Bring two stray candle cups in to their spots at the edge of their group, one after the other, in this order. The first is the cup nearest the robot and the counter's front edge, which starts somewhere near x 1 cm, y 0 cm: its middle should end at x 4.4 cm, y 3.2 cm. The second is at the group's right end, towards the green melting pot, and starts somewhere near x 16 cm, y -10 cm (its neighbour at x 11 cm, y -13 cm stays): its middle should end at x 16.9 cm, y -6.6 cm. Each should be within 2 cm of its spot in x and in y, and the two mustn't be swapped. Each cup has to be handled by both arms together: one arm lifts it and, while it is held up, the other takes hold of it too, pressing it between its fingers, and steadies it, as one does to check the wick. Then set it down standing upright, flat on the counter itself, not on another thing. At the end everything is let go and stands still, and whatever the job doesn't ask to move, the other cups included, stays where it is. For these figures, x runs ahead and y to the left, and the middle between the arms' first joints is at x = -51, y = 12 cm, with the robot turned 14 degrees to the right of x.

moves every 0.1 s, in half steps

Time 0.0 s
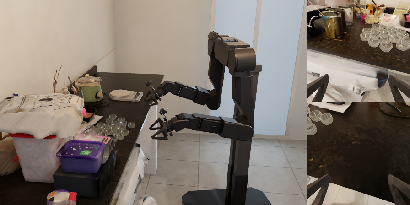C520 R488683753422562488488503599099e595681778 L498682643407535489487498599099e619681646

R492494477500500498471 L495488508501510506500
R487490456503500492471 L491474511505520513500
R477482431501500492483 L489472507504526515492
R473478417501498494500 L489474505502526514493
R482494444501498494500 L490482499501516510500
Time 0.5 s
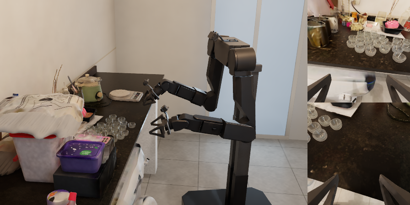C520 R484678742424564489488503599069e588682770 L497677648404526509508494599091e620679638

R486504446501498492500e462496482 L486486500501516510500
R482506442503500488500e452492479 L485484508504524515500
R482500448507496493500 L486490496501516508500
R480496443503498494500 L487494495501516508492
R482504440503502490500 L485486508506524515492
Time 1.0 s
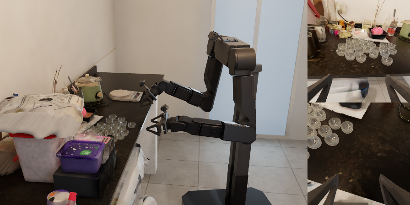C520 R481677731428568490489503599069e580680764 L496673651405515528527492596086e617677630

R486508442501498490500e458488483 L486494498503516508500
R480500440503498492500e447484490 L484498496501516508500
R480506443507498491500 L487494513505526513500
R483512454505498492500 L486498502503518506500
R484508444503498492500 L482498496503516508493
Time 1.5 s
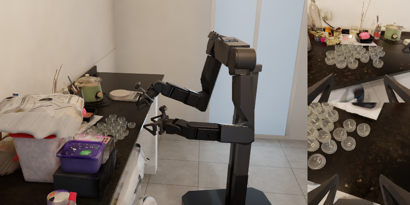C520 R477676718431572490488503599069e570677758 L494671654411506546545493589082e612673622

R483512436505500489500e448478476 L487494511507524513493
R484506444503498492500e447478492 L484500502503516506500
R482504442507496495500 L480498498503516508500
R482514444505500490500 L485494512507524513500
R490522449505498489500e460478480 L482502502501516506500
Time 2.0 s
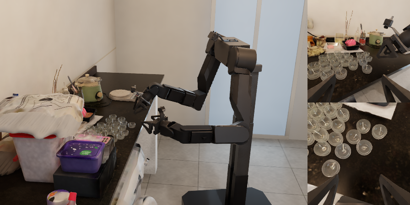C520 R473677705436576490489503599069e561673752 L492669658422495563563494578076e604670616

R488510446505498492500e453472485 L480500498501514508492
R483512456507498495500 L487498509503518510492
R484522460507500491500 L481500508503516506495
R496520467503500490500 L484496498502508504500
R495514469503498494500e468478499 L486500500502508504500
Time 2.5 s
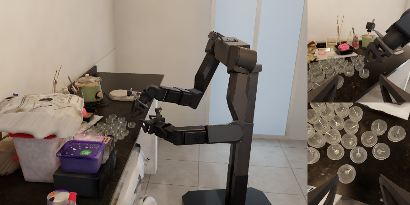C520 R471679694440579490488503599069e554668747 L490668660432488572573498568068e596667614

R492514477e463476510 L489498505502510504500
R488514485508498499500 L483496504502508504500
R490518495506502497500 L486492500502506504500
R495522493505500494500 L490498501502504502500
R495516487505500494500e471480505 L490496501502504504500
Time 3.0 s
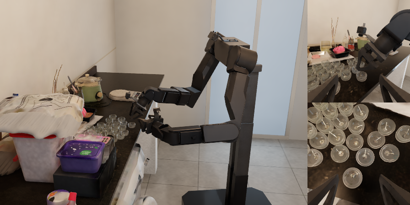C520 R469681690441581491488503599069e549665747 L489668662437485577578500563068e591665613

R496508481e465476504 L490496503502506504500
R489502487508498501500 L488494503502506502500
R491514505 L490494499
R497518510 L492496497
R499512506e489494511 L494498497
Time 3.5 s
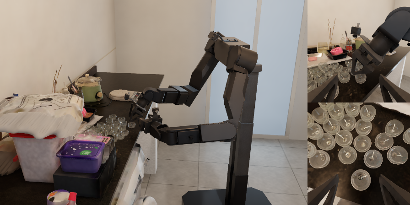C520 R469681687442581491487502599069e545662746 L488667663440484579580500561068e588664613

R499510506e489494511 L496498498
R495506510 L496496498
R493506513 L496496498
R495506510 L496496498
R497504508 L496498500
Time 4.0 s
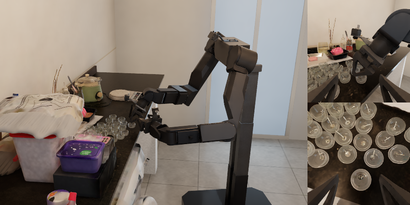C520 R469682687442581492487501599069e544661747 L487667663440484579580500561068e588664613

hold
hold
hold
hold
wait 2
R500514502
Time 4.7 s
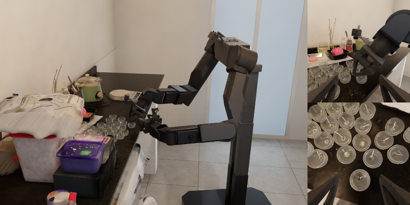C520 R468682687442581492487501599069e544661747 L487667663440484578579500561068e588664613

R501530506
R505540507
R510544505e500504514
R512536501e496500514
R504520504
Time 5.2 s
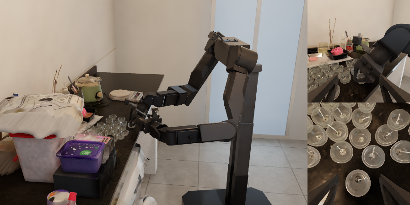C520 R468689688442581493488500599069e544661749 L487667663440484578579500561068e588664613

R502508498498498500462
R505504494498498498462
R504504498498500498475
R504502498498500500493
R504504498498500498493
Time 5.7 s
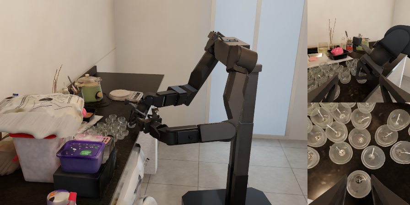C520 R468689688441581492488500599039e543661749 L487667663440484578579500561068e588664613

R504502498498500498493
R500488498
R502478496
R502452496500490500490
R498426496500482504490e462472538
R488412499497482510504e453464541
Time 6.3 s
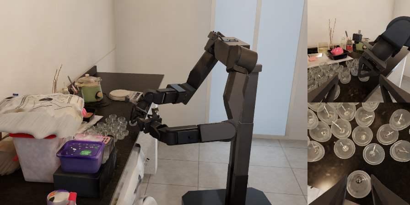C520 R469683689445583489481500598039e540659753 L487667663440484578579500561068e588664613

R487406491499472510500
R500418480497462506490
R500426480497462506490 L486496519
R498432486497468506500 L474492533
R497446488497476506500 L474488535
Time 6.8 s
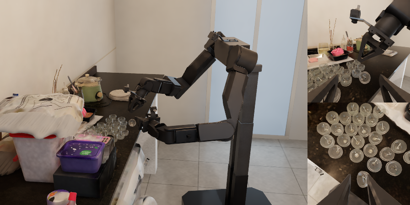C520 R469668685449582473454500589027e532652761 L484666665440484578579501561068e586664614

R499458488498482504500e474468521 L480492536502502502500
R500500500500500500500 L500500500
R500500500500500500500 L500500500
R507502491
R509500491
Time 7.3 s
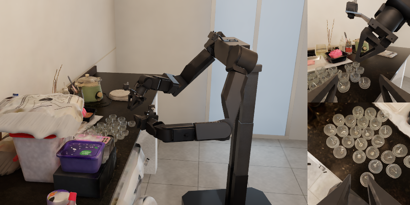C520 R469666685451582470451502587027e530649763 L483665668441483579580501560068e583664616

R507500495
R505500494
R506510505500508500540 L506502497
R505520513500516502540 L513504493
R506538519500522502531 L517506492
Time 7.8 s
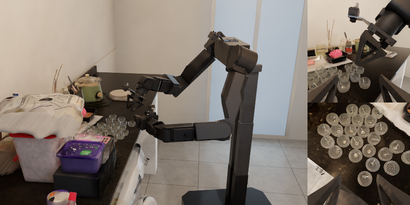C520 R468669688449582475458502591064e531650763 L483665668441483579580501560068e583664616

R508546517500520502511 L521508492500502500500
R509536507500514500500e510512499 L517510490
R508528499500508500500e504506496 L509506493
R504526500502506502500 L504504500
R501528506502508500500 L504504502
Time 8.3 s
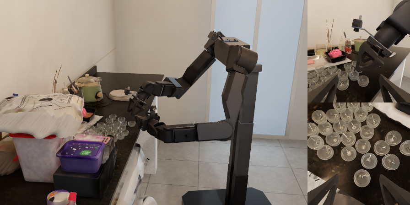C520 R469675690444581480468502595070e534653763 L484666667441483579580501560068e585664615

R506532505502506498500 L504502504
R506528503 L504502504
R504520498502504500500 L504502504
R504518498 L504502504
R504520496500504500500e500500496 L504502504
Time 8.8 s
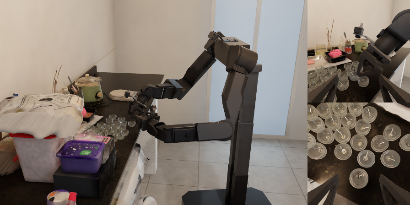C520 R469680692443580482472502596070e535655763 L484666667441483579580501560068e585664615

R507518495e498500496 L504502504
R505512494 L504502504
R500504500 L504502504
L504502504
L504502504
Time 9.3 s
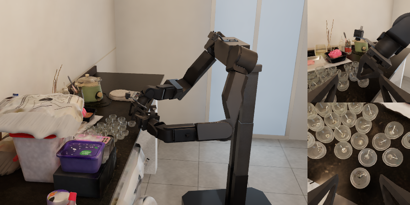C520 R469681692443581483473502596070e535655763 L485665668441483579580501560068e585664615

L504504502
L502504502
hold
hold
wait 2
R498514500
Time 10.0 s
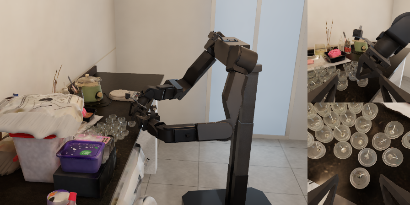C520 R469681692443580483473501596070e535655763 L485666668441483579580501559068e585665615

R498524500
R502532502502502496500
R506528499
R505520494
R505516490
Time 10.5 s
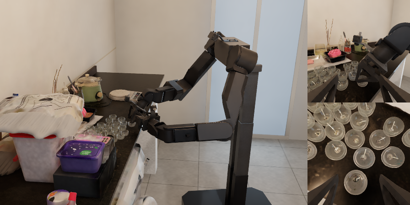C520 R468686693442580485475500597070e536656763 L485666668441483579580501559068e585665615

R507520491
R505520492
R505516492
R505508494
R505502492
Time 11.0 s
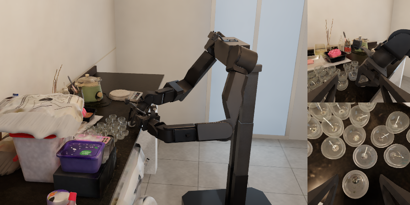C520 R468690693443581486474499597070e537657762 L485666668441483579580501559068e585665615

R507500491
R507500491
R505500490
R505500492
R502500496
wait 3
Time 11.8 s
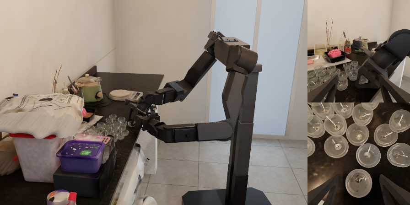C520 R469690692443581485474500597070e537657762 L485666668441483579580501559068e585665615

R500500500500500500462
R500500500500500500462
R500500498500500500474
R500500500500500500493
R500500500500500500493
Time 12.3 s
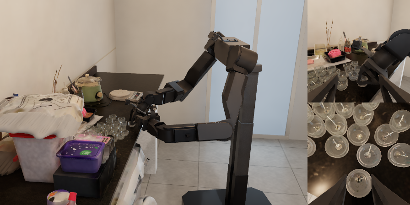C520 R469690692443581484474500596040e537657762 L485666668441483579580501559068e585665615

R500500502500500500493
R504496500
R508494499
R506482499
R506472501
R502442500500490504490
R496416500499480506490
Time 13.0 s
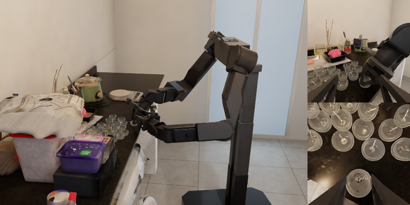C520 R473687691448584482470502595040e537656763 L485666668441483579580501559068e585665615

R485418504499482510490
R480414500499480510490 L493496511
R491426491500476504490 L486494521500502500500
R487422493499480508490 L485494527
R486442500499488508490 L486492517
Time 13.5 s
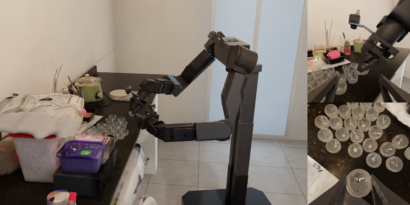C520 R471671688450582472453501588040e531650767 L483665671442482579581501559068e583665617

R490456497499490506490 L487496513
R492464497500490504490 L488502515
R488458497500490504490e474464513 L488500519
R488458499499492506490e472460515 L490496519
R486462502503492508490 L491498513
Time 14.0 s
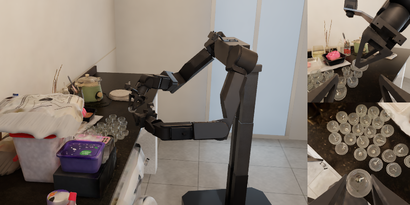C520 R471665686453582468446502584040e527644768 L481664674442482579580501559068e581665619

R494474499502492504490 L491498511
R496476500502494504490 L491500511
R494474501502496504490 L493500513
R492472499500494504490 L493498513
R494476499500494504490e483472510 L495500510
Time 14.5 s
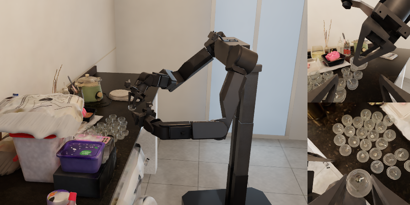C520 R471662683455582465441503581040e525642768 L480664675442482579580501559068e580666620

R491482505e485476510 L495498506
R489484511503500506490 L498500504
R493488509 L498500504
R493488509 L498500504
R493488507 L498500504
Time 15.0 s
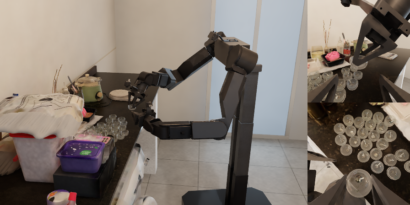C520 R471661684455582465440502580040e524640769 L480664676442483580581501559068e579665620

R493488505
R498492504
hold
hold
hold
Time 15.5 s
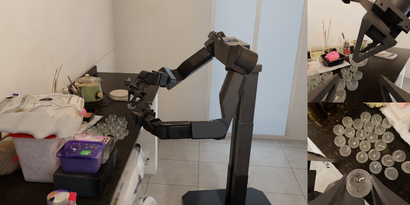C520 R470660684454581465440501580040e523639770 L479664676442483580581501559068e579665621

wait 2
L486496519
L474494533500500498500
L473488543
L480490536
L488498519
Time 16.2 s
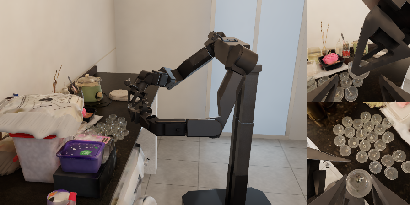C520 R470660684454581465441501580040e523639770 L474662682442483580581501559068e574665625

L488502515500500498490
L490498515500500500490
L490496517500500500495
L492496517
L490498515
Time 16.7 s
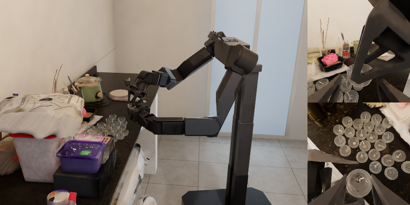C520 R470660684454581465440501580040e523639770 L472662685441483579580500559057e572665627

L493498511
L495498510
L495498510
L497500508500502500475
L499500506500502500475
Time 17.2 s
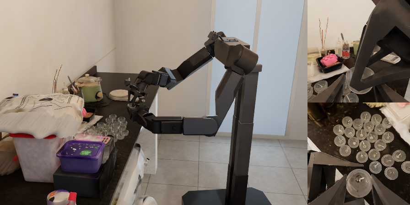C520 R470660684454581465441501580040e523639770 L471661687442484580581500559042e570665628

L500500502500500500486
L500502500500500500494
L500500500500500500494
L500502500500500500494
L500500500500500500504
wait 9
L500500500500500500526
L500502500500500500526
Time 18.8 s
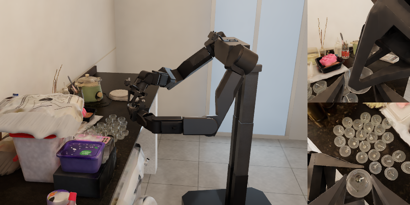C520 R470660684453581465441501580040e523639770 L471662687442484580581500559053e570665628

L500500502502500500518
hold
hold
hold
hold
L519504474
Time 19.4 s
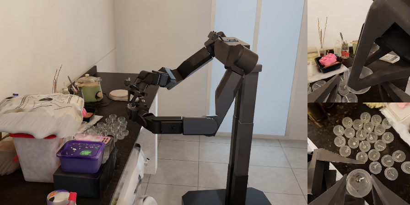C520 R470660684453581465441501580040e523639770 L471662688442484580581500558063e571665627

L535510452
L541516442
R498520496 L546518429
R499540494500496500490 L549504435
R500544496e504506502 L538496448
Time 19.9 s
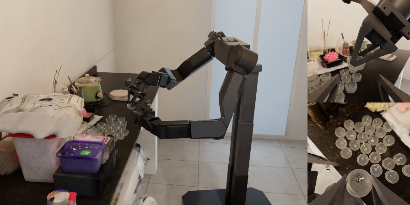C520 R470661683452579462439500579040e524640770 L479663676442483580581499558063e579665620

R500570504e510514501 L538498446
R496580504504500496490 L545498443
R497576512505502494490 L540504446
R501578510505502494490 L522506468
R498568504 L509500493
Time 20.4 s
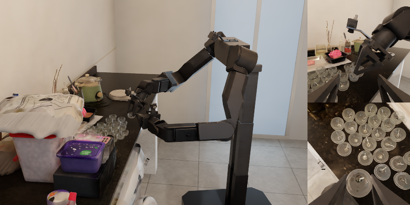C520 R470674682452579462438500578040e526643770 L486662666442484580581500559063e586664614

R497568506 L506498499
R499552508503502494490 L506500499
R502542502 L506500499
R500534498 L506500499
R504540500 L504502496
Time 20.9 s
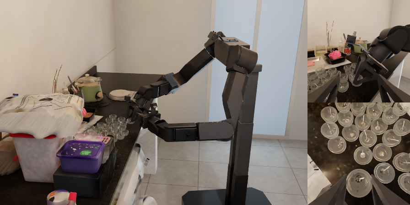C520 R469683684452580463438499579040e528646770 L486662666442483580581500559063e586664614

R506538497 L504504498
R507534495
R505528494
R505528494
R504530496
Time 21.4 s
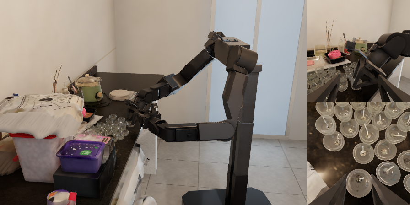C520 R469687684452580463438499579040e529647769 L486662666442483580581500559063e586664614

R504526496
R506520497
R507516495
R505514494
R505512494
R507512495
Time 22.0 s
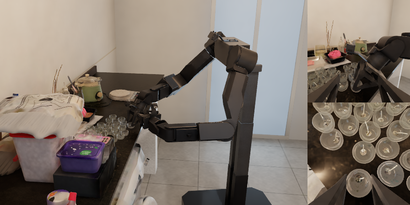C520 R469689684453580463438500579040e529648769 L486662666442483580581500559063e586664614

R505510494
R502506498
hold
hold
hold
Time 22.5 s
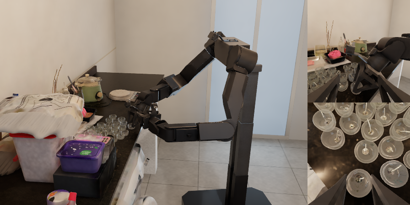C520 R469690683454581463438500579040e530648768 L486662666442483580581500559063e586664614

R500500500500500500514
R500502500500500500513
R500502500500500500510
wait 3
R500484500
R500470500
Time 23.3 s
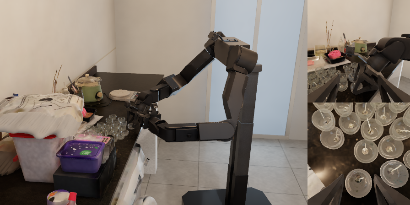C520 R470690684454581464438500579050e529648768 L486662666442483580581500559063e586664614

R498442498
R496420496
R467420508497506506518 L479496512500496500500
R438440529498514504518 L457492521498492500500
R442466538500516502511 L459488526
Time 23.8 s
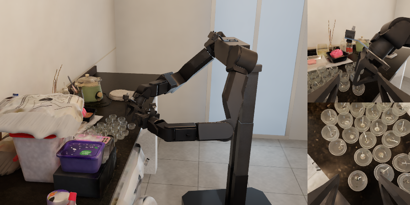C520 R467680684454582465441501581067e526644768 L483662668440484578579499561063e585665616

R434482547502518500500 L453480529502496504500
R430490551504520498500 L443486526500494502500
R419488556504524496500 L440488534500494500500
R418486553502524498500 L442486538500494500500
R423490544500522498500 L444488536500494500500
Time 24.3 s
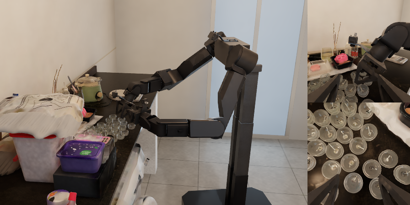C520 R451680695452584475454500589067e523638767 L471659673434483573575500567063e576665622

R431496539500520496500 L448492535498496500500
R451494529502514498500 L465492526
R459494526502512500500e494488485 L469492523498498500500
R464500520500510500500e496492483 L470494519
R464502518500512500500 L471494525
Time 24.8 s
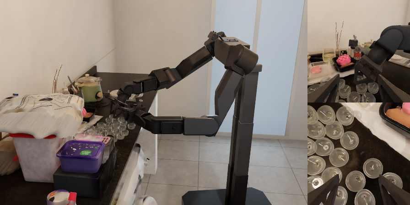C520 R442682700452586480463501593067e521635763 L464658677432483572573500569063e570664626

R468500521502510500500 L473490523500500502500
R470492517500508502500 L478492518
R474488515500506502500 L484496518
R479490512500506500500 L482496516
R477490510 L482492516498500502500
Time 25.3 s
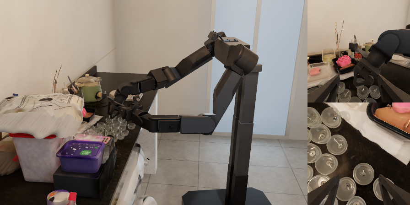C520 R438684703452586484468500595067e520633761 L460658680431483571572500570063e566663628

R477490508500504502500 L482492516
R479490510500506502500 L486492517
R485488506 L489494513
R490486503 L491494509
R492484499 L493496509
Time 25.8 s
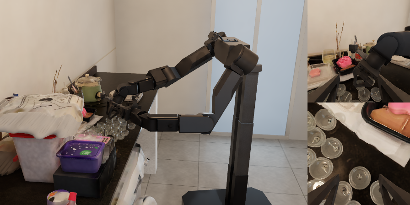C520 R436685704452586485470499595067e519632759 L459658681431483571572500570063e565662629

R492484499 L493496509
R492484499 L495494508
R492484499 L498496504
R492486499
R494490499
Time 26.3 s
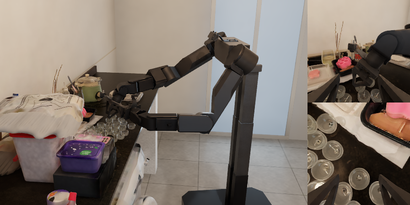C520 R435683704451586485470500595067e519631759 L458657682432483571572501569063e564662630

R498496500
hold
hold
R498510500
R494520501
R496518504
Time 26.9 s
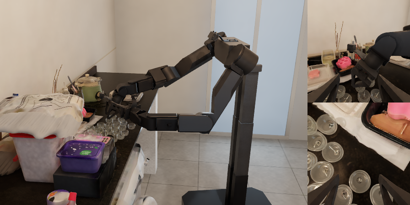C520 R434685704451586485470500595067e519631758 L458657682432483571572501569063e564662630

R499516506
R498512502
R500516502
R502518500
R502518502
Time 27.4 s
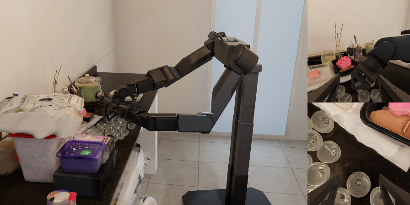C520 R434687704450585485470499595067e519631757 L458657682432483571572501569063e564662630

R502518502
R504514500
R504510500
R502506500
R502504500
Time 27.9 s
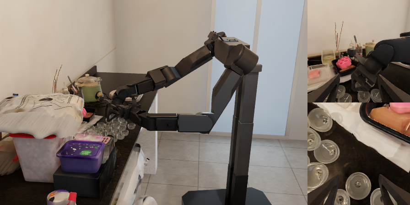C520 R434689704450586485470499596067e519631756 L458657682432483571572501569063e564662630

R502506500
R502504500
R502504500
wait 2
R500502500
R500504500
R500504500500500498464
R502502500500500498464
R500500500500500500477
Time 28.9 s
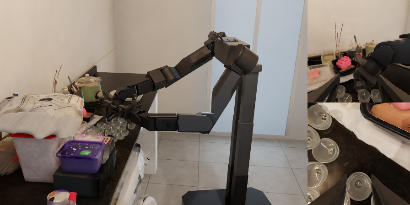C520 R434690704451586485470500596039e519631756 L458657682432483571572501569063e564662630

R498498500500500502493
R500498500500500500493
R500498500500500500493
R494494501
R488492501
R488480503
R488470503
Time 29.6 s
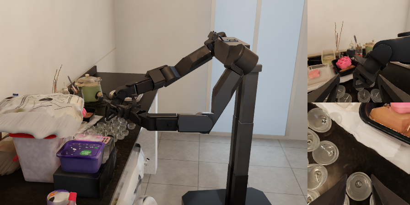C520 R433689705452586485470500595039e518629756 L458657682432483571572501569063e564662630

R492444499500490502490
R492424501500480502490
R486422502497480508490
R483418506499480508490
R496420498500472504490
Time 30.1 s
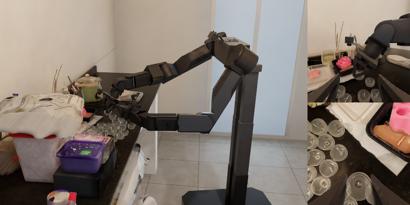C520 R433676703456587477456502590039e516626761 L458657682432483571572501569063e563662630

R494432499500478504490
R489424505499480506490 L480496520
R496426502500478504490 L462492536500498498500
R494426503502480504490 L459484548
R492432503502484504490 L467488543
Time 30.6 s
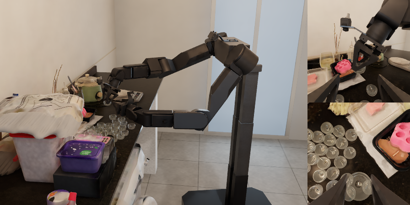C520 R433661702461586468439502579039e514619766 L452654688431483571571501570063e558659634

R494444503500486504490 L473500529
R495460508500490502490 L476504521
R495472513502494502490 L482500520
R495472511502496502490 L484498516
R495476510502496502490 L487500513
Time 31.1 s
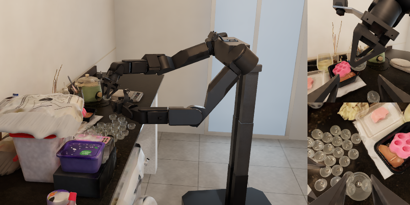C520 R433654701463586465433501574039e513615767 L447654693431484571571501570063e552656638

R495476510502496502490 L489502511
R495478510500496502490 L491502513
R493478511 L491500513
R493480513502498502490 L491498513
R493484513 L493498507
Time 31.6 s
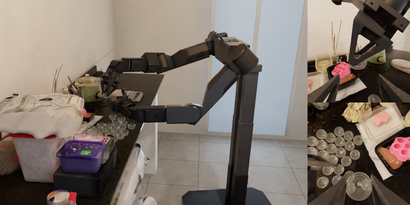C520 R434650700464586463430501571039e512613767 L444653695431484570571501570063e550654639

R493486513 L498500504
R495494513
R495496513 L502504500
R495496513 L502504500
R495496513 L500504500
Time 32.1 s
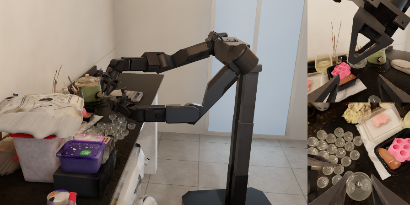C520 R433649700464586463429500571039e512612767 L444653696431484570571501570063e549654640

R495496511
R497496506
hold
hold
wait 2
L480498514
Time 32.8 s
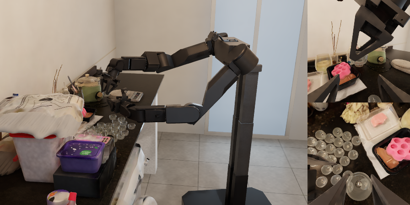C520 R433649701463586464430500571039e512612768 L443654696431484570571501570063e548653640

L465498524
L459494530
L465494524
L479506510
L485510508498500498495
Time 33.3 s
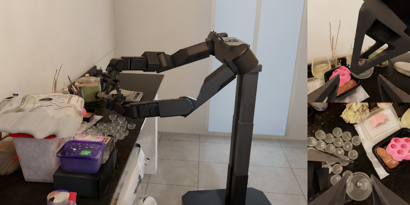C520 R433649701463586464430500571039e512612768 L436653701431483571572501570062e540645645

L487506509500500498495
L485498512
L487492513
L489496511
L489498509
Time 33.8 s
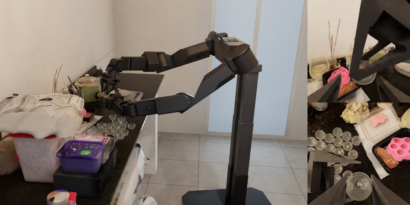C520 R433649701463586464430500571039e512612768 L434653704431483571572500570058e537641647

L489498509
L491496505
L496498504
hold
hold
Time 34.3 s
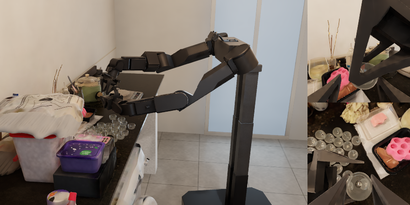C520 R433649701463586464430500571039e512612768 L433652705431484571572500570058e535639648

hold
hold
L500498500500500502474
L500498500500500502474
L498498500500498500486
R502504496 L495498489
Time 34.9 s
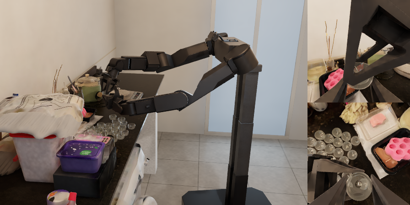C520 R432648702463585464430500572039e512611768 L433652706432483572573501569036e535639649

R503504494 L497500490
R505504494 L497502492
R505502494 L497502492500498500507
R505504494 L497502492
R502506496 L497500492
R502506496 L497500492
R503502494 L497500494
R503502494 L498500496
R502502496 L499500494
R502502496 L499500494
R502502496 L498500496
R502504496 L498500496
R503502494 L498500496
R505502494 L498500496
R502504496 L498500496
R502504496 L498500496
R502504496 L499500494500498500529
R502502496 L499500494500498500529
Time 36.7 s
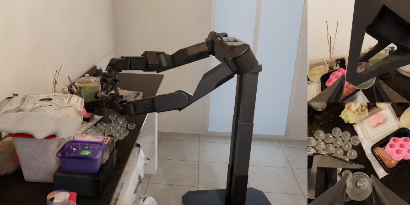C520 R432648702463586464430500572039e512611768 L433652706431484571572501570054e535639649

R503502494 L502500498502500500518
R502502496
hold
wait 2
L521504478
L541510456
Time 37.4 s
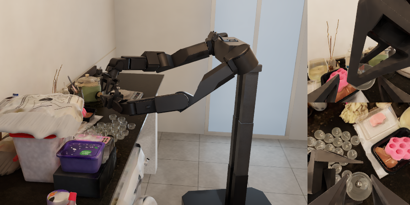C520 R432648702463586464430500572039e512612768 L434651704431483571572501570063e537642647

L550516445
R499516494498504502490 L552512447
R495534491496510504490 L553494454
R499548488496510504490 L553480454501502506500
R504564484498508504490 L552488447
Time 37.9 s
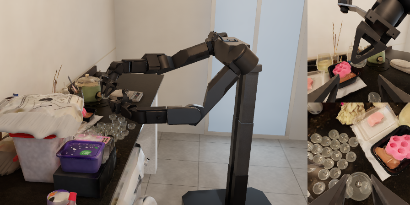C520 R431654702459583463435501576039e513615767 L446653691431483571572500570063e552655637

R502564482497510506490 L554494446
R502562482498510504490 L556496448
R504568484500508502490 L556496448
R501570490500506502490 L554496448
R500576498502508500490 L554494448
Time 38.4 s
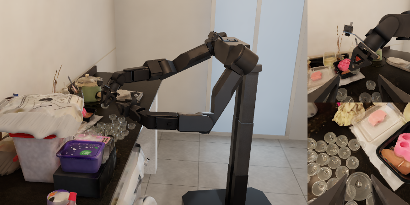C520 R430666697452579462441502581039e515622763 L459652678431483571572500570063e564662629

R502582504504508500490 L534500469
R504578502 L515502492
R506570503 L504500504
R503552506 L501500506
R501542506 L502502504
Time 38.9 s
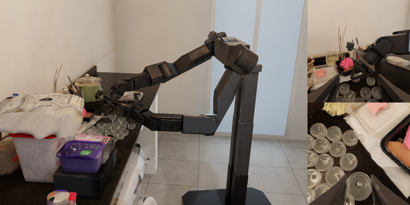C520 R430679697450579464443502582039e516625759 L462652674431483570571500570063e568663626

R502538504 L502502504
R504538502 L502502504
R504532504 L502500504
R504528504 L502502504
R504526504 L502502502
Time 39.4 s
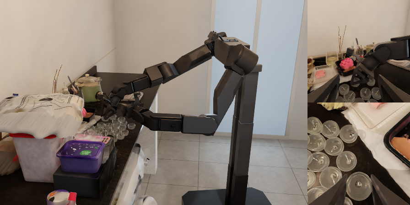C520 R430685697450579464444502583039e516625756 L462652674431483570571501570063e568663626

R504528502 L502504502
R504528502
R502522504
R501514506
R501510506
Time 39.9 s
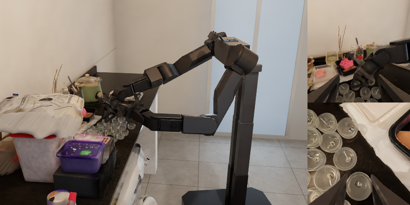C520 R431689697451580464444503583039e516625754 L462652674431483571571501570063e569663626

R502504502
R500504502
hold
hold
hold
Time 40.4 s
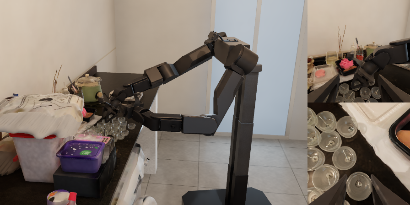C520 R431689697451580465443501582039e516625753 L462652674431483571571501570063e569663626

hold
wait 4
R500500502498502500514
R500502502498502500513
R500500500498500500511
hold
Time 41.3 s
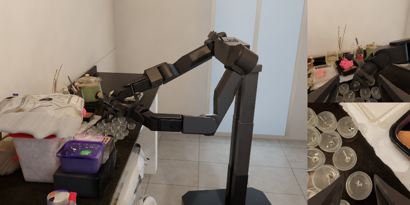C520 R431689697451580465443501582050e516625753 L462652674431483571572501570063e569663626

hold
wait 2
R498484504
R497470506
R496442502
R496426498
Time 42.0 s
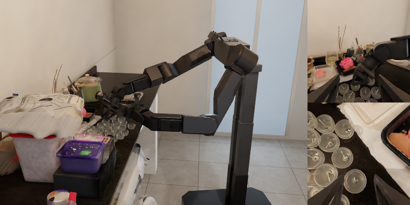C520 R430684699451581468444499583051e516625758 L462652674431483571572501570063e569663626

R511410505496496504500
R526398519496496504500
R534396536493496507500
R538402542493496505500
R528436517493494505500
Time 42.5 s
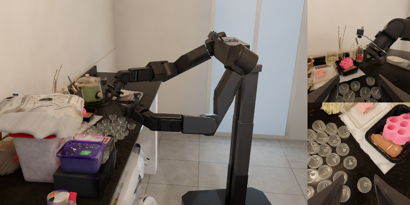C520 R436664709451581468445499583051e518627775 L462652674431483571572501570063e569663626

R513466495493494505500
R509492487
R507498489
R507498491
R507496491
R507498491
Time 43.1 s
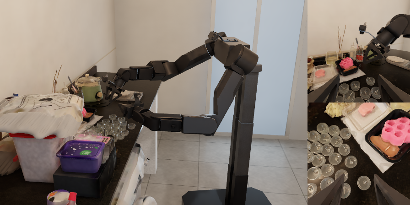C520 R436662709451580466444500583051e519628778 L462652674431483571572501570063e569663626

R503496494
R502498496
hold
hold
hold
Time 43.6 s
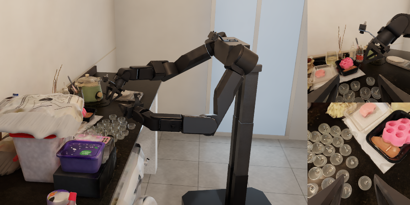C520 R437662709451580466444500583051e519628778 L462652674431483571572501570063e569663626

hold
hold
hold
hold
hold
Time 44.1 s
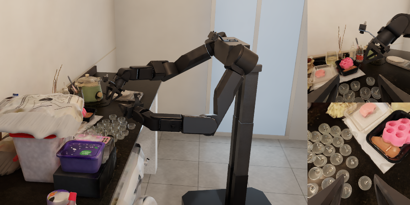C520 R437662709451580466444501583051e519628778 L462652674431483571572501570063e569663626

hold
hold
hold
hold
hold
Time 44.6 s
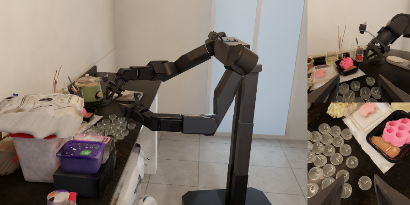C520 R437662709451580466444501583051e519628778 L462652674431483571572501570063e569663626

done
